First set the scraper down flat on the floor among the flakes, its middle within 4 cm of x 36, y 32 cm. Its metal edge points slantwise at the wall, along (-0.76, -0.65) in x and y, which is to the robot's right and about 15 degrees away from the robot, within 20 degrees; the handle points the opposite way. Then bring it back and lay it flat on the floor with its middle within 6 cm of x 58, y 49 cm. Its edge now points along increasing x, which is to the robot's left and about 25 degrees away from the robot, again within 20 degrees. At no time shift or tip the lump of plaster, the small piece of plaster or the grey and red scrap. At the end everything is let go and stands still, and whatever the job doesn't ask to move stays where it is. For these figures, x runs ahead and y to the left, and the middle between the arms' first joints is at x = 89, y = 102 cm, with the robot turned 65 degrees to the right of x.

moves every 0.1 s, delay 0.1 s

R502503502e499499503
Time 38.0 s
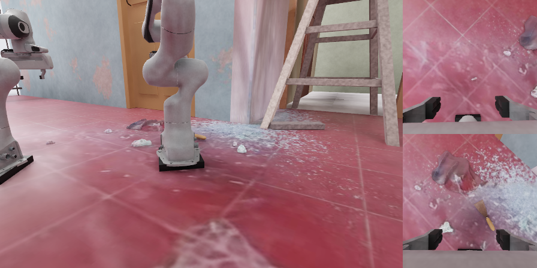C515 R457503561499600503598500521078e481421445 L293504527501600503598499520078e314422411

R507513506500498500500e495495510
R515529513500495500500e490490522
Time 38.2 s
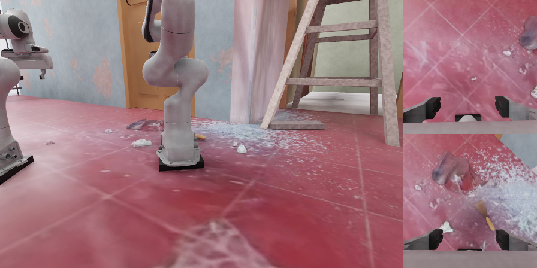C515 R457503561499600503598500521078e481421446 L293504527501600503598499520078e314422411

R526549518499491499500e485485538
R537568519498488499500e482481554
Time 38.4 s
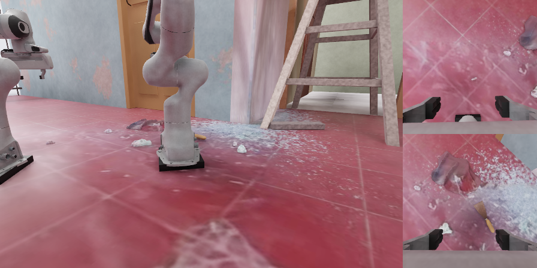C515 R459508563499600504597500524078e479420449 L293504527501600503598499520078e314422411

R546583516497486499500e482481569
R553592509497484499500e486483580
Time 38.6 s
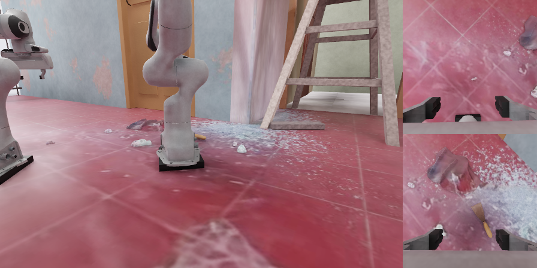C515 R465518566499600504595500530078e477417457 L293504527501600503598499520078e314422411

R556597499497483499500e492487588
R557598488497482499500e500494593
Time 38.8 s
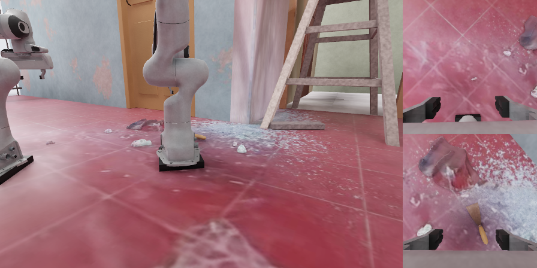C515 R473531567500600503593499537078e475415468 L293504527501600503598499520078e314422411

R554595477497481499500e508501594
R550588467497481499500e516508591
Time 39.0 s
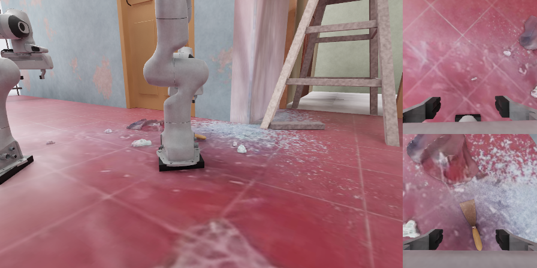C515 R481545565500600502589499545078e475414480 L293504527501600503598499520078e314422411

R543579460498482500500e522514584
R536568457498484500500e525518575
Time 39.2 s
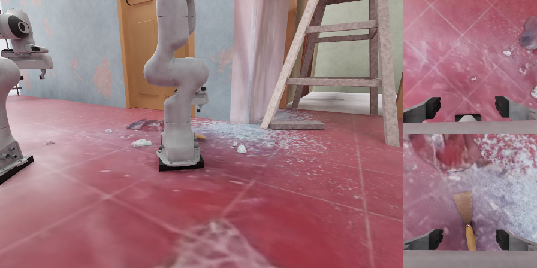C515 R490560558500600501584499555078e478416495 L293504527501600503598499520078e314422411

R528556459498486500500e525519563
R519542465498489500500e523518549
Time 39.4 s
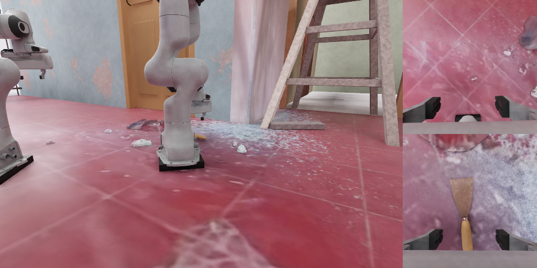C515 R494566553500600500581500559078e480418501 L293504527501600503598499520078e314422411

R511529475499491500500e517514534
R504516486500494500500e511509520
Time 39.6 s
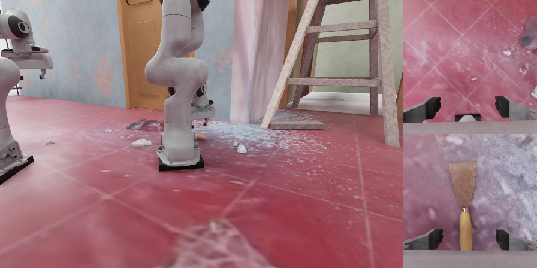C515 R496571548500600499579500562078e483420507 L293504527501600503598499520078e314422411

R502508493500496500500
R501503496500497500500
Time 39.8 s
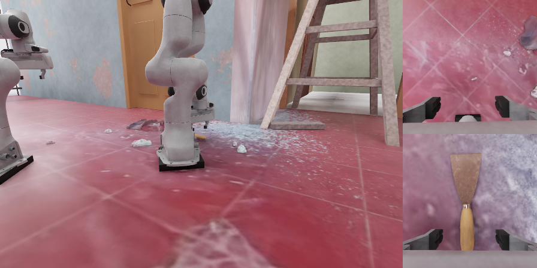C515 R496573547500600499578500563078e484421510 L293504527501600503598499520078e314422411

R502501497
R502501497
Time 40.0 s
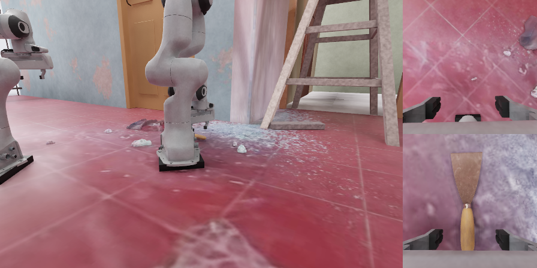C515 R496573547500600499578501563078e484421510 L293504527501600503598499520078e314422411

R502501497
R502501497
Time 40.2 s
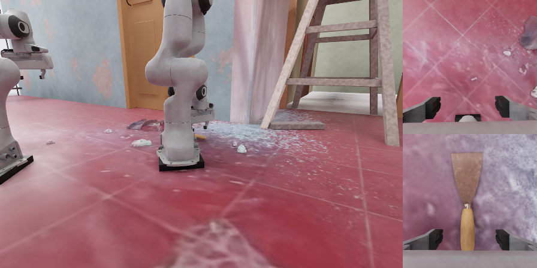C515 R496573547500600499577500564078e484421510 L293504527501600503598499520078e314422411

R502501497
R502501497
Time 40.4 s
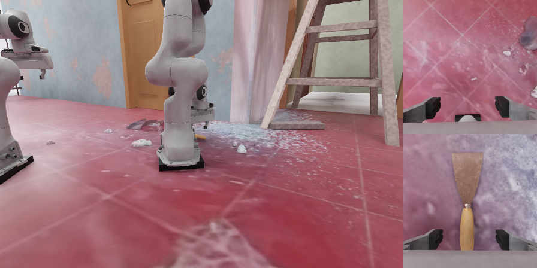C515 R496573547500600499576500565078e484421510 L293504527501600503598499520078e314422411

R501501498
hold
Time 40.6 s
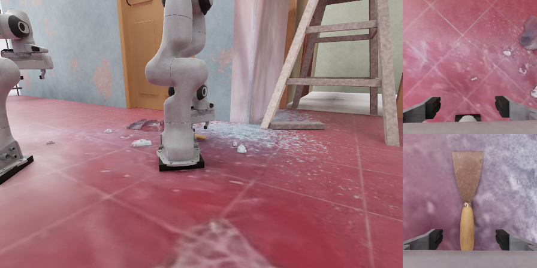C515 R496573547500600499576500565078e485421510 L293504527501600503598499520078e314422411

hold
hold
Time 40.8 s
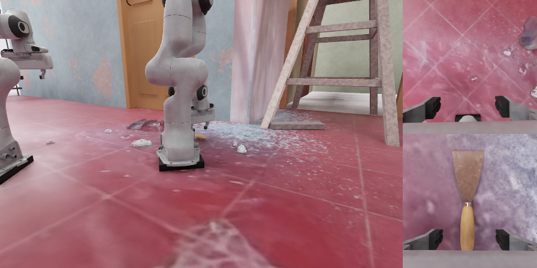C515 R496573546500600499576500565078e485421510 L293504527501600503598499520078e314422411

hold
R499511498500500500496
R498522495
R498531495500501500493
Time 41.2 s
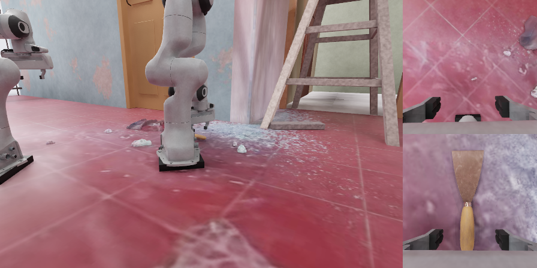C515 R496574546500600500576500565071e486423513 L293504527501600503598499520078e314422411

R498536496
R499531499
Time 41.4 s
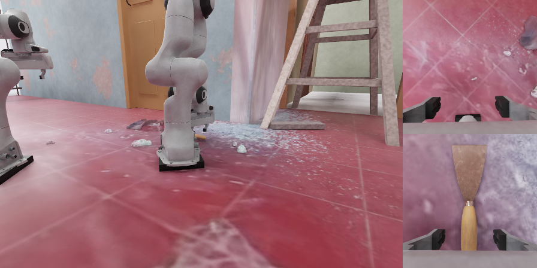C515 R496578544500600501576499565071e487426518 L293504527501600503598499520078e314422411

R500524503
R501515505499501500460
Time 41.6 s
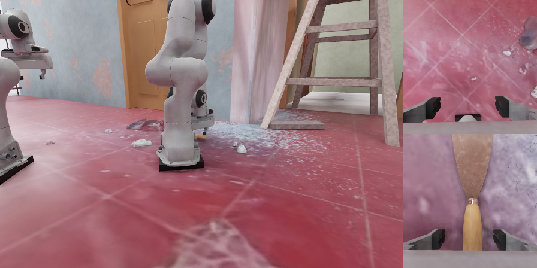C515 R496582544500600500576500565071e489429523 L293504527501600503598499520078e314422411

R501508506500501500460
R501503506500501500462
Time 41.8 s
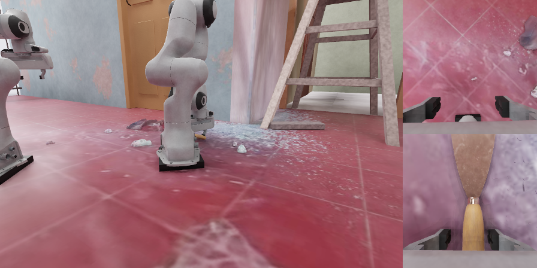C515 R496584544500600500576500565032e489431525 L293504527501600503598499520078e314422411

R501501506500501500484
R501501505500501500488
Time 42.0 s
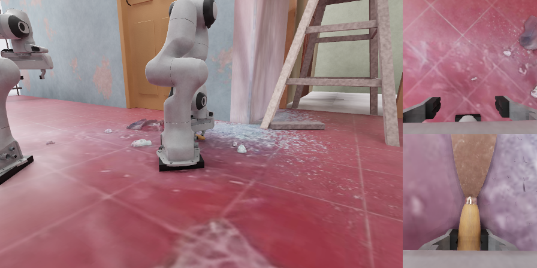C515 R496584544500600500576500565029e490431526 L293504527501600503598499520078e314422411

R501501505500501500488
R500501504500501500488
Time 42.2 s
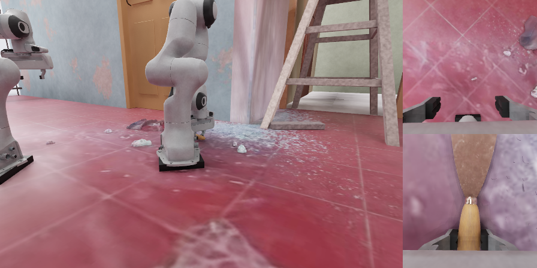C515 R496584545500600500576500565029e490431526 L293504527501600503598499520078e314422411

R500492504
R500482504
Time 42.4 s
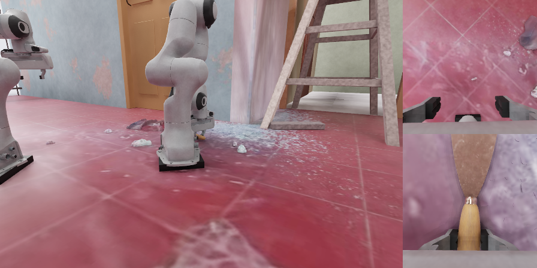C515 R496584545500600500576499565029e490431526 L293504527501600503598499520078e314422411

R502468511
R505455518
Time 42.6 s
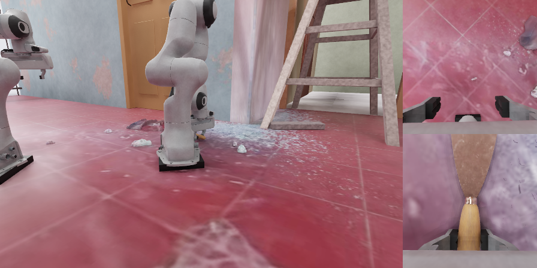C515 R496583546500600500576500565029e489429523 L293504527501600503598499520078e314422411

R504459515
R502468509
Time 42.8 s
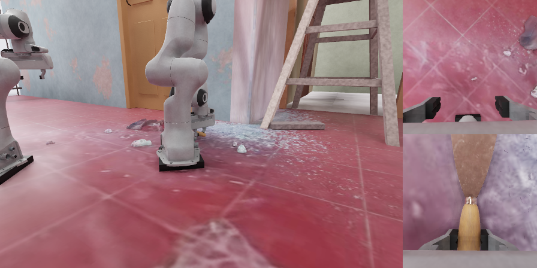C515 R498577550500600500576500565029e487425518 L293504527501600503598499520078e314422411

R499480500
R497490495
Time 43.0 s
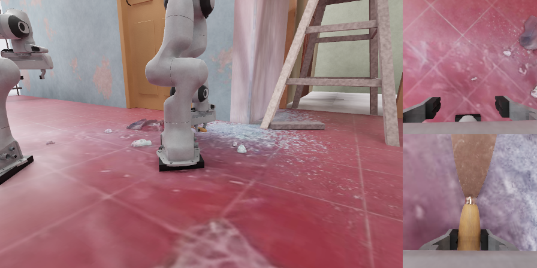C515 R498574552501600501576499565029e486423514 L293504527501600503598499520078e314422411

R496494492
R497495493
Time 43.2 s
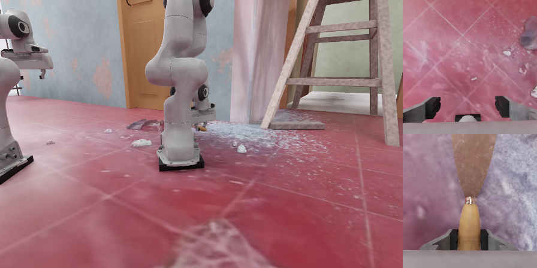C515 R498574551500600500576499565029e486422513 L293504527501600503598499520078e314422411

R497494495
R498494498
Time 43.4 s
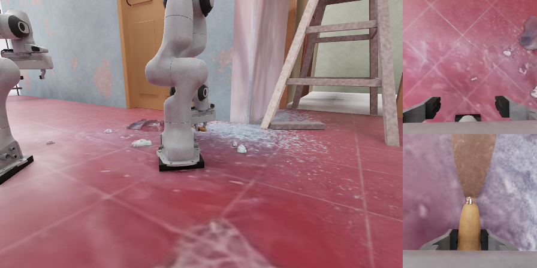C515 R498574550500600500576500565029e485422512 L293504527501600503598499520078e314422411

R499496499
R499498500
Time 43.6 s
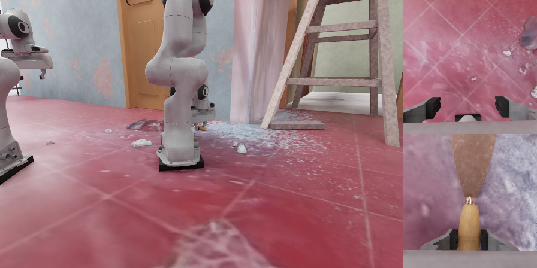C515 R498573550500600500576500564029e485421511 L293504527501600503598499520078e314422411

hold
hold
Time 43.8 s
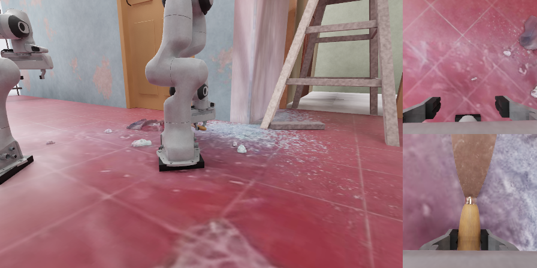C515 R498572550500600500577500564029e485421510 L293504527501600503598499520078e314422411

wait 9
R504501504500504500490
R509501508500508500490
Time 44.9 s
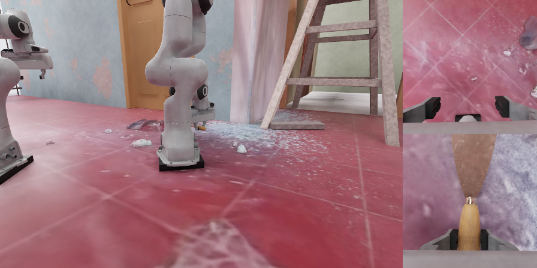C515 R497572549500600500577500563029e485421510 L293504527501600503598499520078e314422411

R524501521500522500490
R537501533500534500490
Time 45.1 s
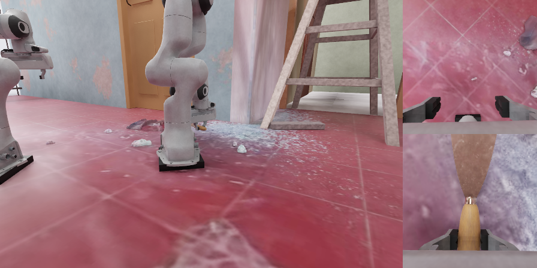C515 R499572551500600500582500557029e485421511 L293504527501600503598499520078e314422411

R549501543500545501490
R557502549499551501490
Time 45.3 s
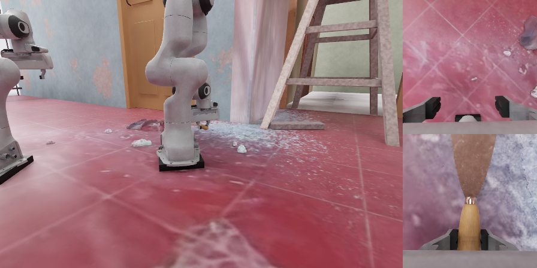C515 R505572556500600500592500538029e486422512 L293504527501600503598499520078e314422411

R561504551499554500490
R563505551499555500490
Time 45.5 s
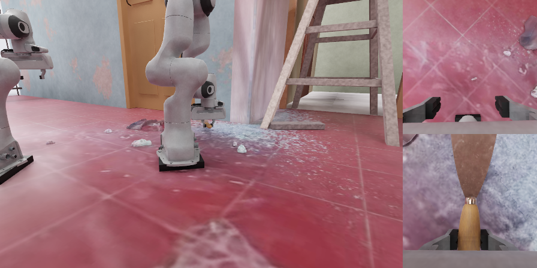C515 R514571564499600501599501511029e488424515 L293504527501600503598499520078e314422411

R561506551499555500490
R559507552499555500490
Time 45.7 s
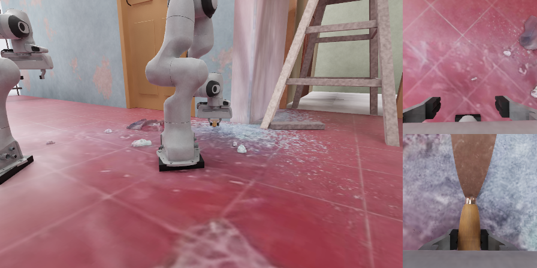C515 R523571570499600501598501481029e490426518 L293504527501600503598499520078e314422411

R559508553498555499490
R559510554498555499490
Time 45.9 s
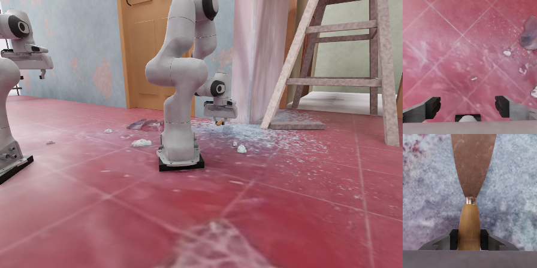C515 R531571577498600501589502454029e491429523 L293504527501600503598499520078e314422411

R555514550498550499490
R551517545498544498490
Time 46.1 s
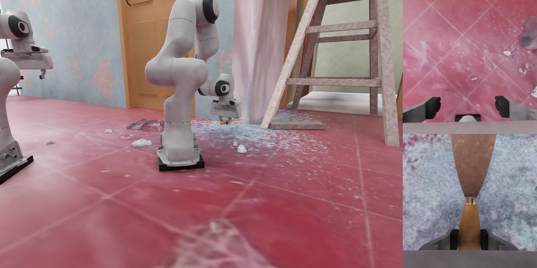C515 R539572584498600501572502431029e493433528 L293504527501600503598499520078e314422411

R538521533498531498490
R527522523499520498490
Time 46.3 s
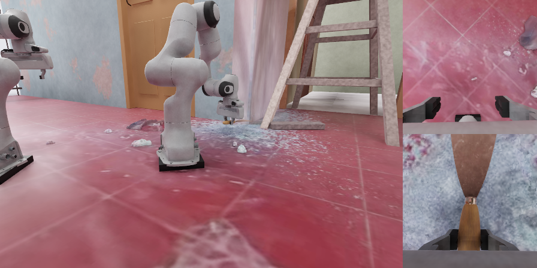C515 R545574590498600501557502418029e494438532 L293504527501600503598499520078e314422411

R516521514499510498490
R510518508499505498490
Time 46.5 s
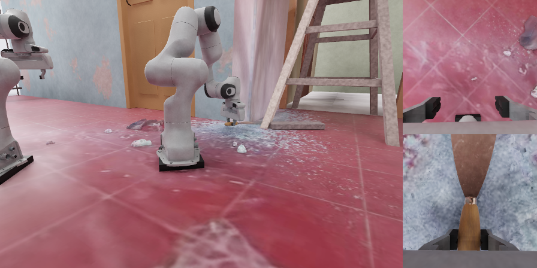C515 R547578592498600500551501414029e495441536 L293504527501600503598499520078e314422411

R508513506
R507510505
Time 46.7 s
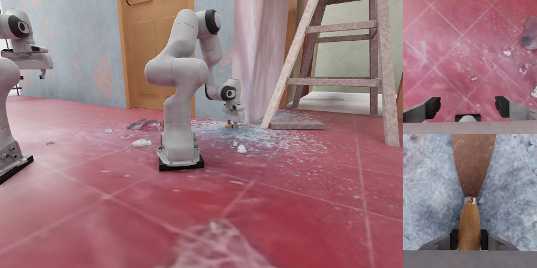C515 R547581592498600499549500413029e495443538 L293504527501600503598499520078e314422411

R506507505
R506506505
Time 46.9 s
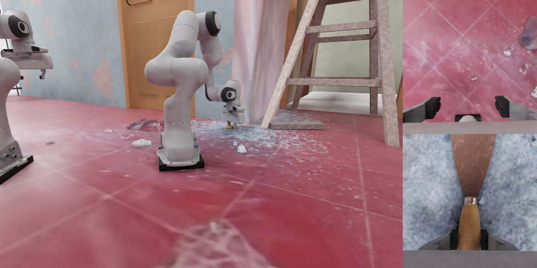C515 R547582592498600499549500413029e495444539 L293504527501600503598499520078e314422411

R506505505
R506505505
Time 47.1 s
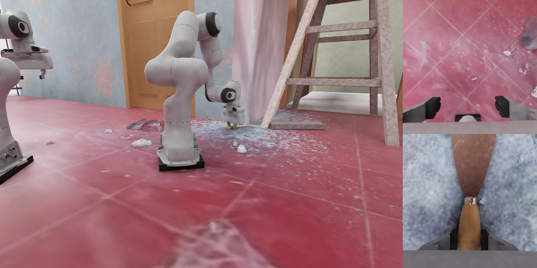C515 R547583592498600499549500413029e495445539 L293504527501600503598499520078e314422411

R505503502501500498517
R504501498502500498517
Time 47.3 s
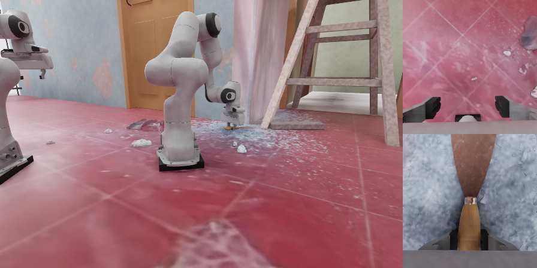C515 R547584592497600498549500413030e495446539 L293504527501600503598499520078e314422411

R504500499502499497528
R505499499502499497512
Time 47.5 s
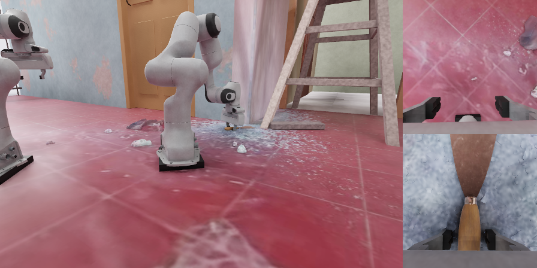C515 R546584592497600499548500412049e495446540 L293504527501600503598499520078e314422411

R505499498501499497508
R505499498
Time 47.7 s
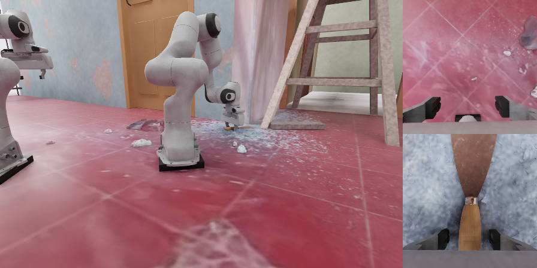C515 R546584592498600499548500413057e495446540 L293504527501600503598499520078e314422411

R505499498
R505499498
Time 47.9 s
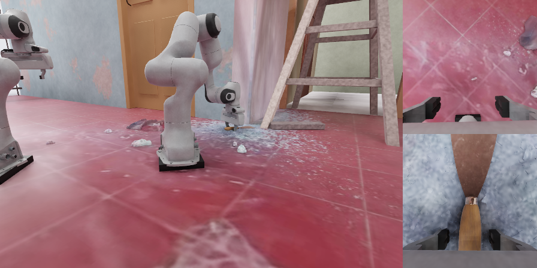C515 R547584592498600499548500413057e495446540 L293504527501600503598499520078e314422411

R504499497
R503500498
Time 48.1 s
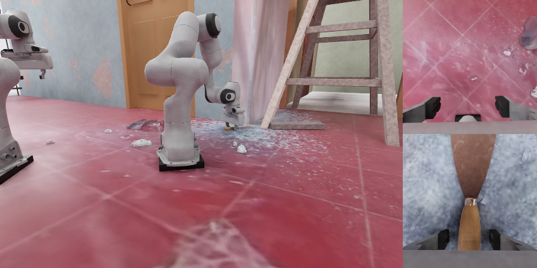C515 R547584592499600500548500412057e495446540 L293504527501600503598499520078e314422411

R502499498
R502499499
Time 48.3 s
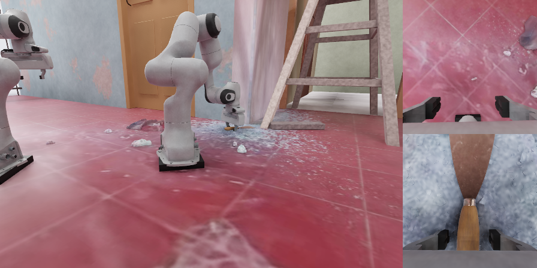C515 R547584592500600500548500412057e495446540 L293504527501600503598499520078e314422411

hold
hold
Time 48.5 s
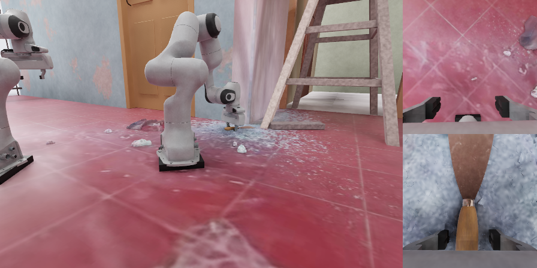C515 R548584592500600500548500413057e496446539 L293504527501600503598499520078e314422411

hold
hold
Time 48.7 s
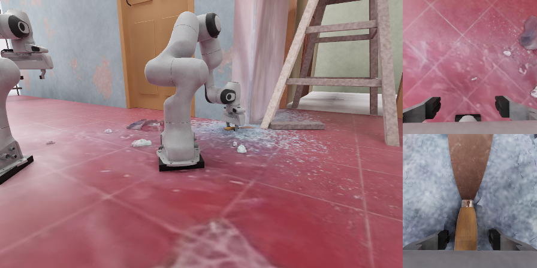C515 R548584592500600500549500413057e495446540 L293504527501600503598499520078e314422411

hold
hold
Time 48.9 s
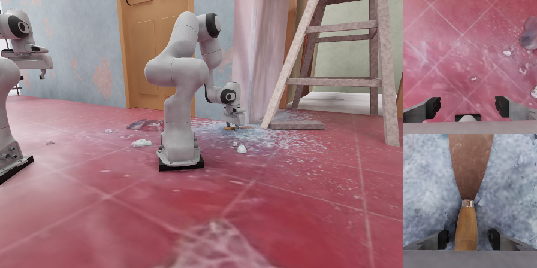C515 R548584592500600500549500413057e495446540 L293504527501600503598499520078e314422411

hold
hold
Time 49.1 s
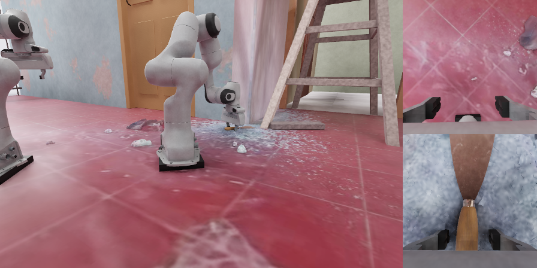C515 R548584592500600500549500413057e495446540 L293504527501600503598499520078e314422411

hold
R500500499500500501460
R500500499500500501460
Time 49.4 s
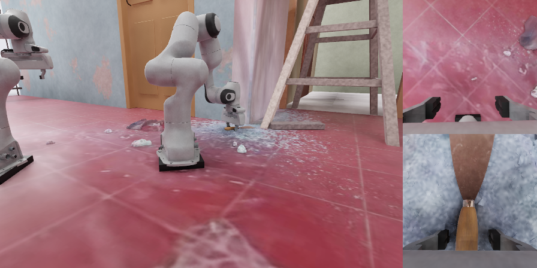C515 R548584592500600500549500413041e495446540 L293504527501600503598499520078e314422411

R500500500500500501475
R500500500500500501488
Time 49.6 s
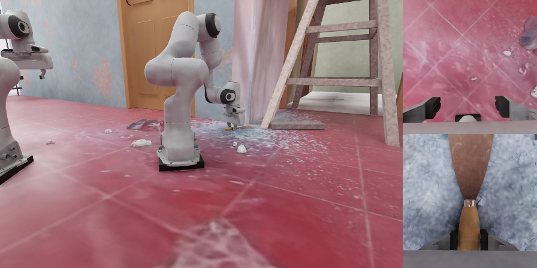C515 R548584592500600500549500413028e495446540 L293504527501600503598499520078e314422411

R500500500500500501488
R500500500500500501488
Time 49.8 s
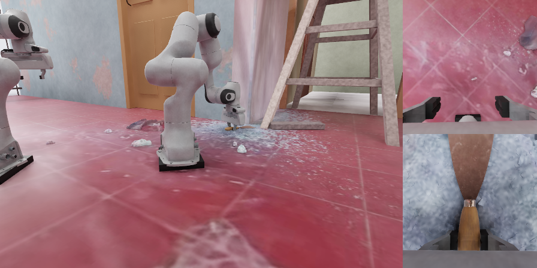C515 R548584592500600500550500413028e495446540 L293504527501600503598499520078e314422411

R500491500
R500481500
R499467500
R499455500
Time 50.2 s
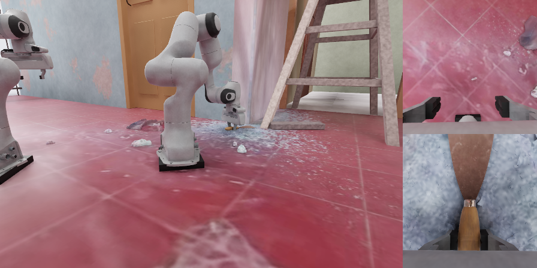C515 R549581592500600500549500413028e494444538 L293504527501600503598499520078e314422411

R497461500
R495472498
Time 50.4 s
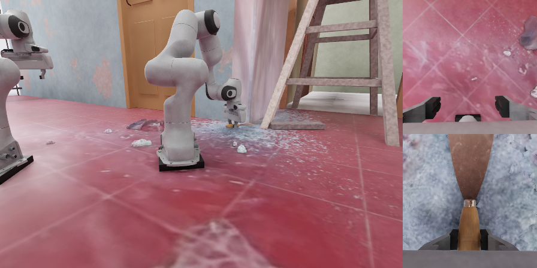C515 R549576593499600501549501413028e494442536 L293504527501600503598499520078e314422411

R494484496
R495493495
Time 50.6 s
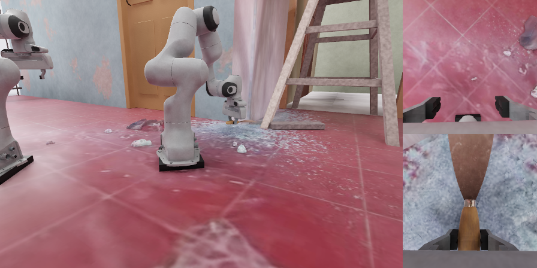C515 R548573593499600501550502413028e493440535 L293504527501600503598499520078e314422411

R497496496
R498496497
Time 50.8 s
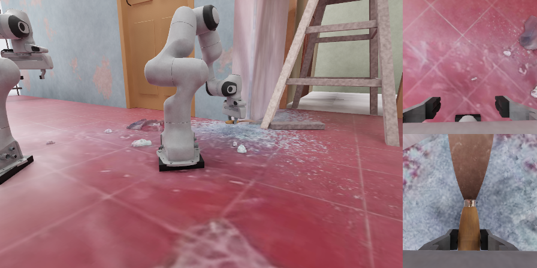C515 R548573592499600501550501413028e493439534 L293504527501600503598499520078e314422411

R498495499
R498495500
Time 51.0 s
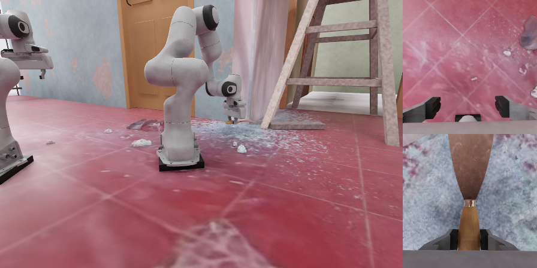C515 R548573592499600500550500414028e492439534 L293504527501600503598499520078e314422411

R498496500
R499498500
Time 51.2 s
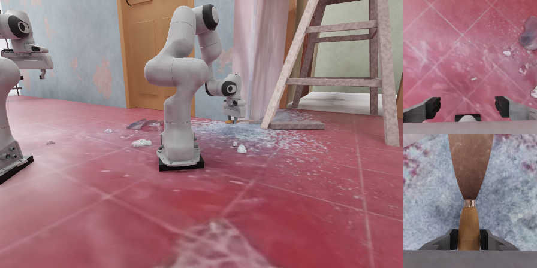C515 R548572592500600500550500413028e492438534 L293504527501600503598499520078e314422411

hold
hold
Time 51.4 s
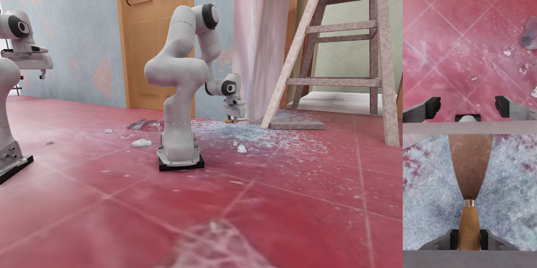C515 R547572592500600500549500413028e492438534 L293504527501600503598499520078e314422411

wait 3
R500501500500498500490
R499501499500496500490
R494501495500485500490
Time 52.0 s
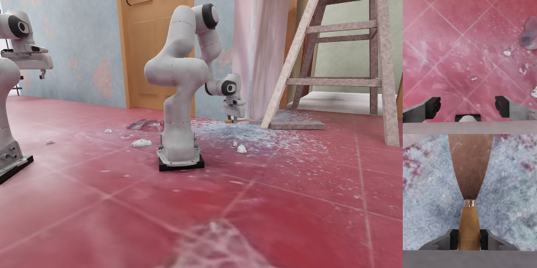C515 R547572591500600499550500413028e492438534 L293504527501600503598499520078e314422411

R489501491500474500490
R482500486501460500490
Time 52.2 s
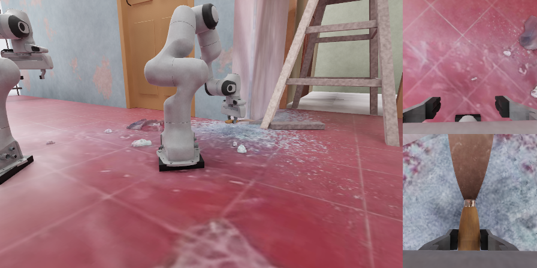C515 R546572590500600498558498418028e492438533 L293504527501600503598499520078e314422411

R477498483502451501490
R476497480503446501490
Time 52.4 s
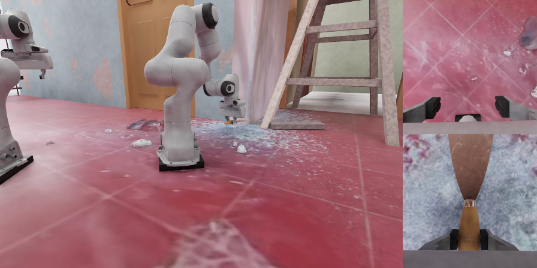C515 R543573588500600497575498434028e492436532 L293504527501600503598499520078e314422411

R476496478503444501490
R476495477504443501490
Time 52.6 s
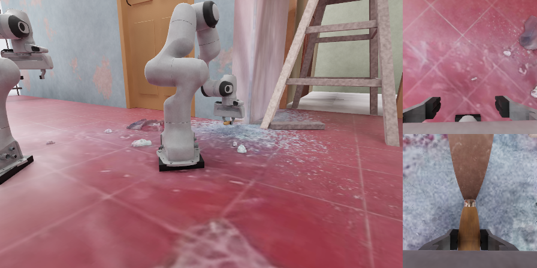C515 R539573585500600496590499457028e493435529 L293504527501600503598499520078e314422411

R476495477504442501490
R476495478504442501490
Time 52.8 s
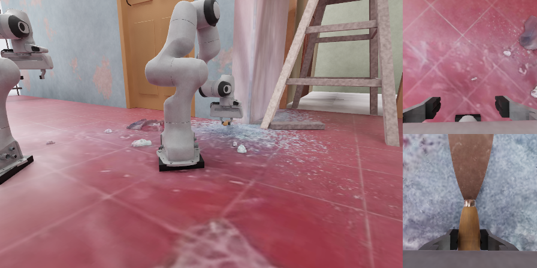C515 R535573582500600497599500485028e494433527 L293504527501600503598499520078e314422411

R476494478503442501490
R476494479503442500490
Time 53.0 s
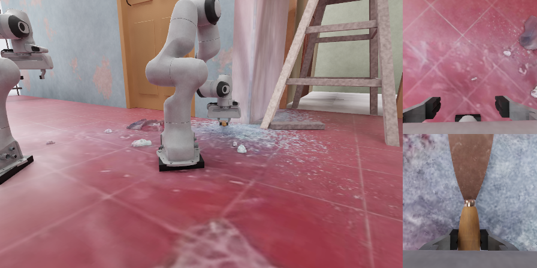C515 R531573578499600497599501514028e494431524 L293504527501600503598499520078e314422411

R476495479504442500490
R476495479504442501490
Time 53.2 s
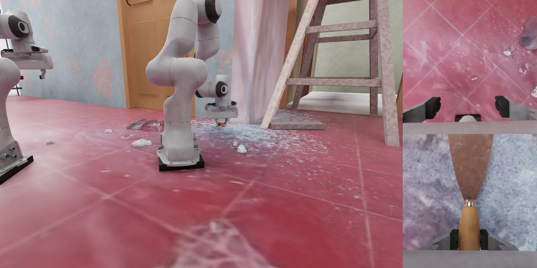C515 R527573575500600496591501542028e495429521 L293504527501600503598499520078e314422411

R476495479503442501490
R479496480503444501490
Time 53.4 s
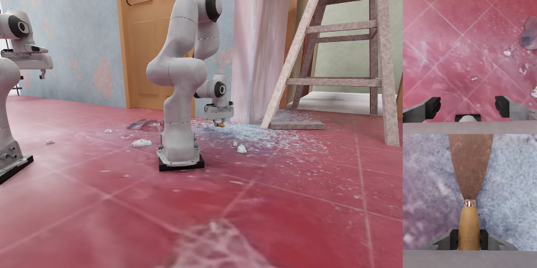C515 R523573572500600496575502567028e495428519 L293504527501600503598499520078e314422411

R480498482504447501490
R484502486504456501490
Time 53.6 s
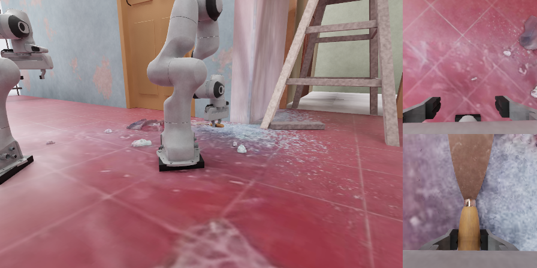C515 R520573569500600496554503584028e495427517 L293504527501600503598499520078e314422411

R487506489504464500490
R493510494503476500490
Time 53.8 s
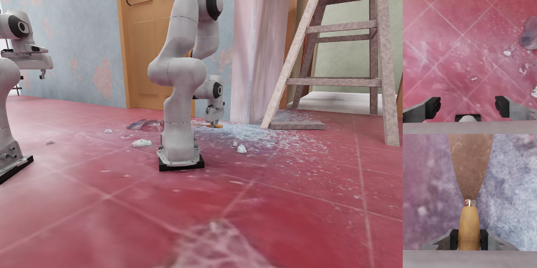C515 R517574566500600497536503593028e496426516 L293504527501600503598499520078e314422411

R496514498503484500490
R500517502503491500490
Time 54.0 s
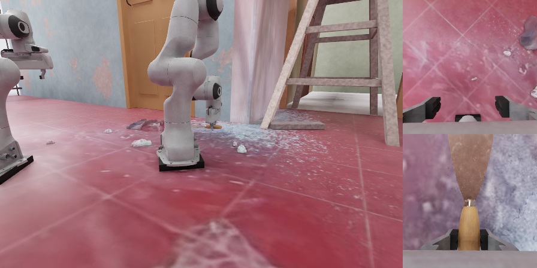C515 R516575565500600497528503596028e496427517 L293504527501600503598499520078e314422411

R503520503503494500490
R504519504503496500490
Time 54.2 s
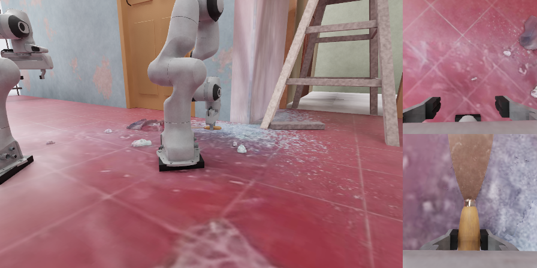C515 R515577564500600498526502597028e497428518 L293504527501600503598499520078e314422411

R504518505502497500490
R504515507502497500490
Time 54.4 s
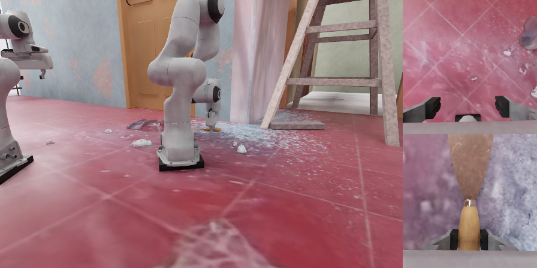C515 R515579563500600498526502597028e498429520 L293504527501600503598499520078e314422411

R505513509502497500490
R505511509503497500490
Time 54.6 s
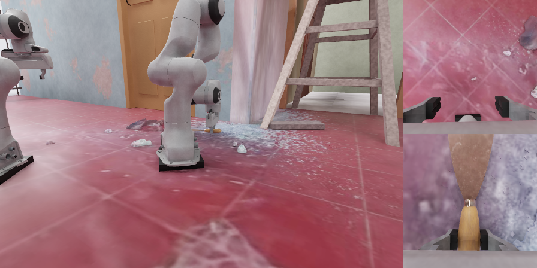C515 R515580563500600497525503597028e498430521 L293504527501600503598499520078e314422411

R505510509503497500490
R505509508503497500490
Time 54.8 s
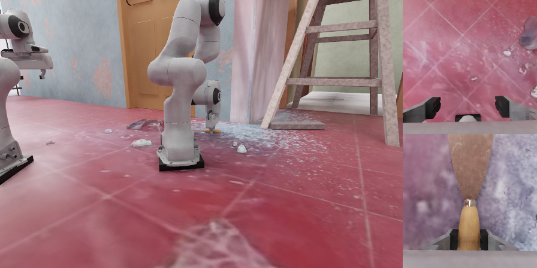C515 R515581564500600498525502597028e498430521 L293504527501600503598499520078e314422411

R505507508502497500490
R506506508502497499490
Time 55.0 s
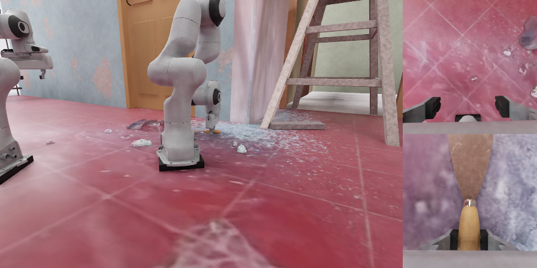C515 R515581564500600498525502597028e499431522 L293504527501600503598499520078e314422411

R506505508502497499490
R505505508502498499490
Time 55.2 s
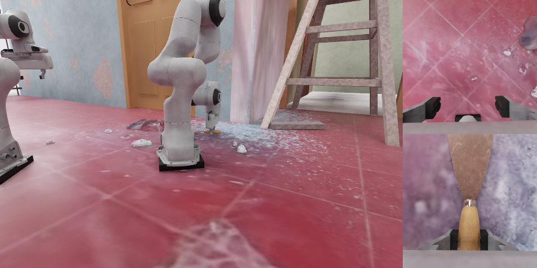C515 R515582564500600498524502597028e499431522 L293504527501600503598499520078e314422411

R504505507
R502505505
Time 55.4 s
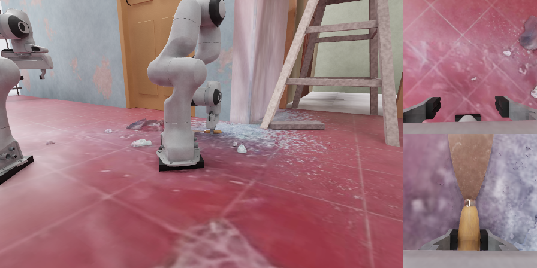C515 R516582565500600499524501597028e499432523 L293504527501600503598499520078e314422411

R501503502
hold
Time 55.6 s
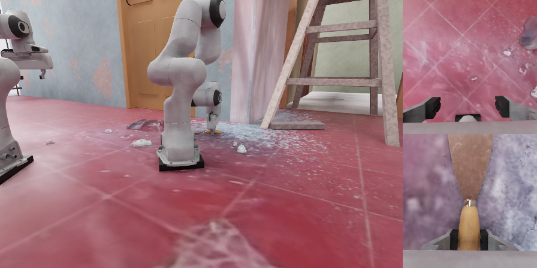C515 R516583566500600499523501597028e499432524 L293504527501600503598499520078e314422411

hold
hold
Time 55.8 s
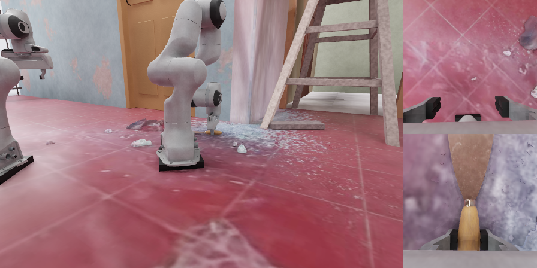C515 R516583566500600499523501597028e500433524 L293504527501600503598499520078e314422411

hold
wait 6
R500498500500500500530
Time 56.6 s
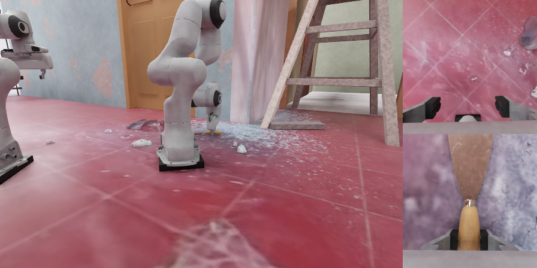C515 R516583566500600499523501597028e500433524 L293504527501600503598499520078e314422411

R500498500500500500530
R500498500500500500524
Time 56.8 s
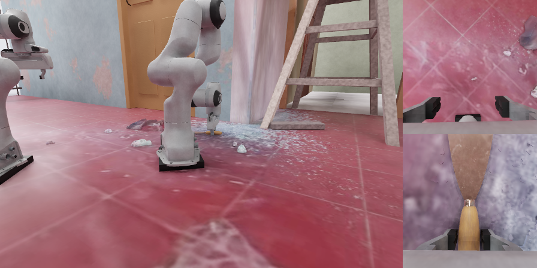C515 R516583566501600500523500597055e499433524 L293504527501600503598499520078e314422411

hold
R499500498
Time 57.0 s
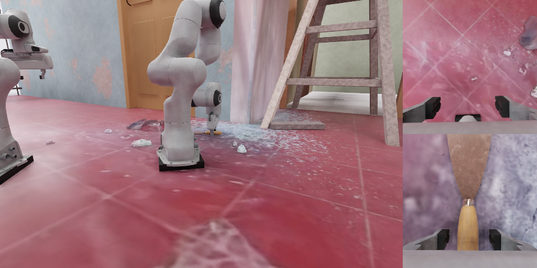C515 R517583566501600500523500597059e499433524 L293504527501600503598499520078e314422411

R498501498
R498501498
R499490498
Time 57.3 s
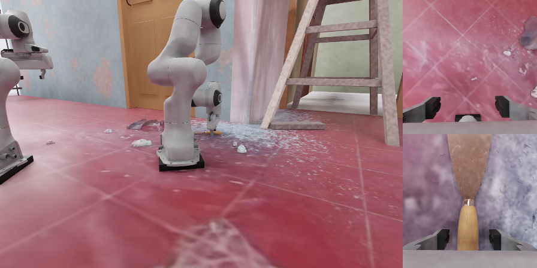C515 R516583566501600500523500597059e499432524 L293504527501600503598499520078e314422411

R499480499
R500458499
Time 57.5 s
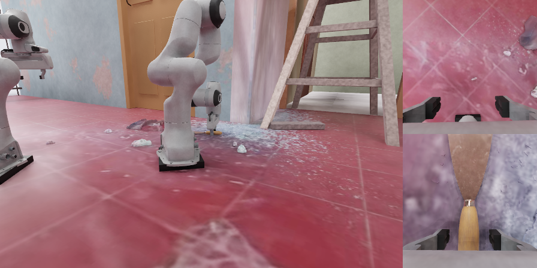C515 R516582566501600500523500597059e499431522 L293504527501600503598499520078e314422411

R499440499
R500430498
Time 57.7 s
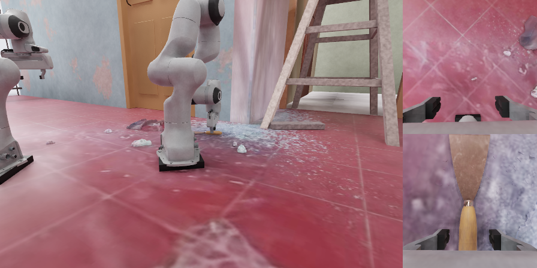C515 R516576567500600499523501597059e496427517 L293504527501600503598499520078e314422411

R502428495
R502448492
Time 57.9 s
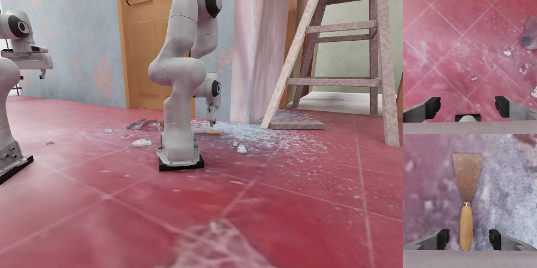C515 R516565568500600500523500597059e492422509 L293504527501600503598499520078e314422411

R501469491
R500488492
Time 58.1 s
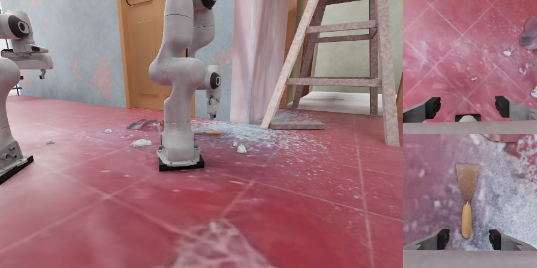C515 R516558567501600500523499597059e487419502 L293504527501600503598499520078e314422411

R501499493
R502502496
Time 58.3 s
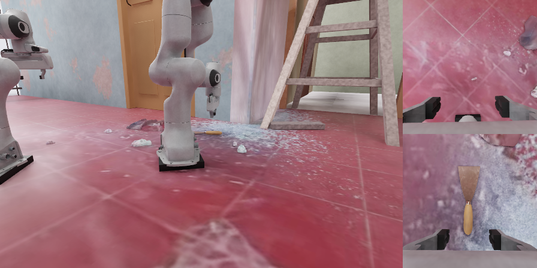C515 R516557566501600500523499597059e486418500 L293504527501600503598499520078e314422411

R503502498
R502501499
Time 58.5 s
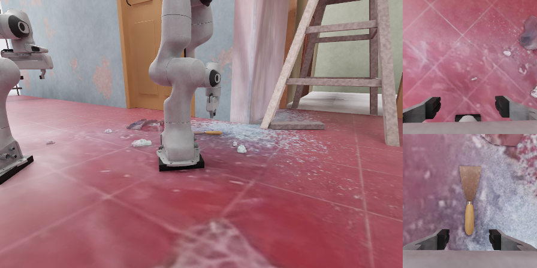C515 R516558566501600500523500597059e486418500 L293504527501600503598499520078e314422411

hold
hold
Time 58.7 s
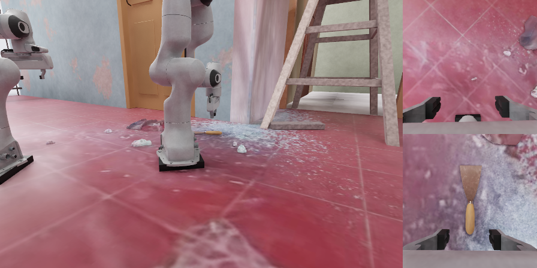C515 R516558565501600500523500597059e486418500 L293504527501600503598499520078e314422411

R500500502
R501500502
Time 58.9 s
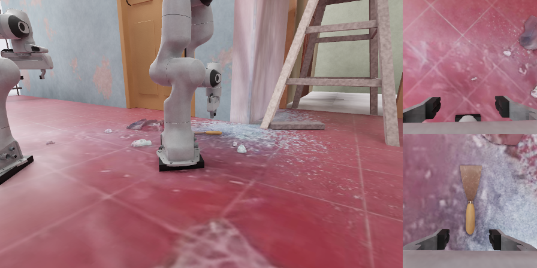C515 R516558565501600499523500597059e486418500 L293504527501600503598499520078e314422411

R501500502
R501500502
R501500502
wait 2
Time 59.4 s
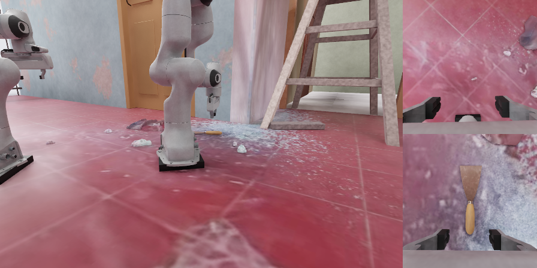C515 R516558566501600499523500597059e486418500 L293504527501600503598499520078e314422411

hold
hold
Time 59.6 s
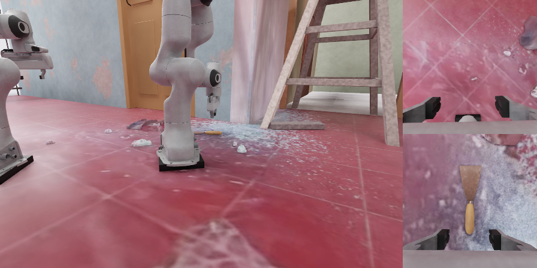C515 R516557566501600500523500597059e486418500 L293504527501600503598499520078e314422411

hold
hold
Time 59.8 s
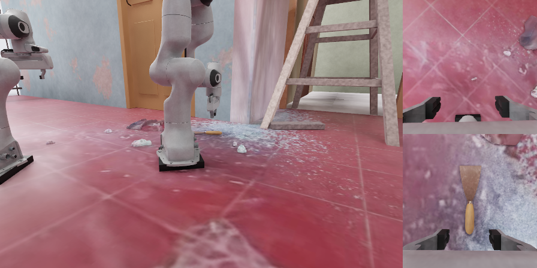C515 R516558566500600499523500597059e486418500 L293504527501600503598499520078e314422411

hold
hold
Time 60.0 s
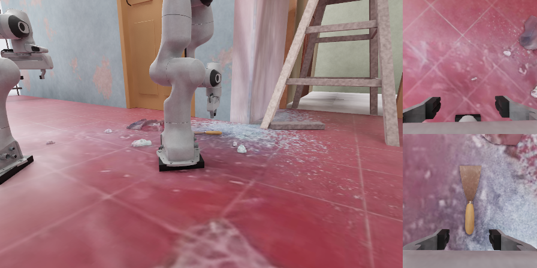C515 R516558566500600499523501597059e487418501 L293504527501600503598499520078e314422411

hold
hold
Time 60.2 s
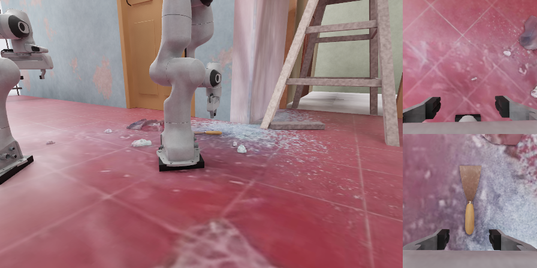C515 R516558566500600499523501597059e487418501 L293504527501600503598499520078e314422411

hold
hold
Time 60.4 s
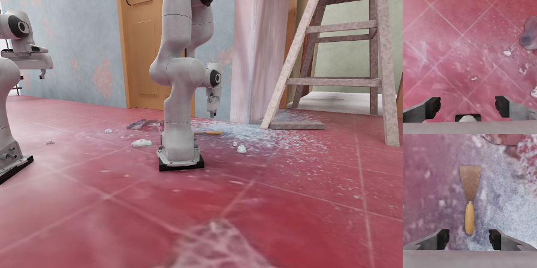C515 R516558566500600499523501597059e487418501 L293504527501600503598499520078e314422411

hold
hold
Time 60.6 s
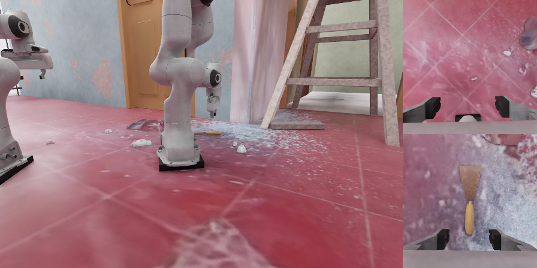C515 R516558566500600499523501597059e487418501 L293504527501600503598499520078e314422411

done
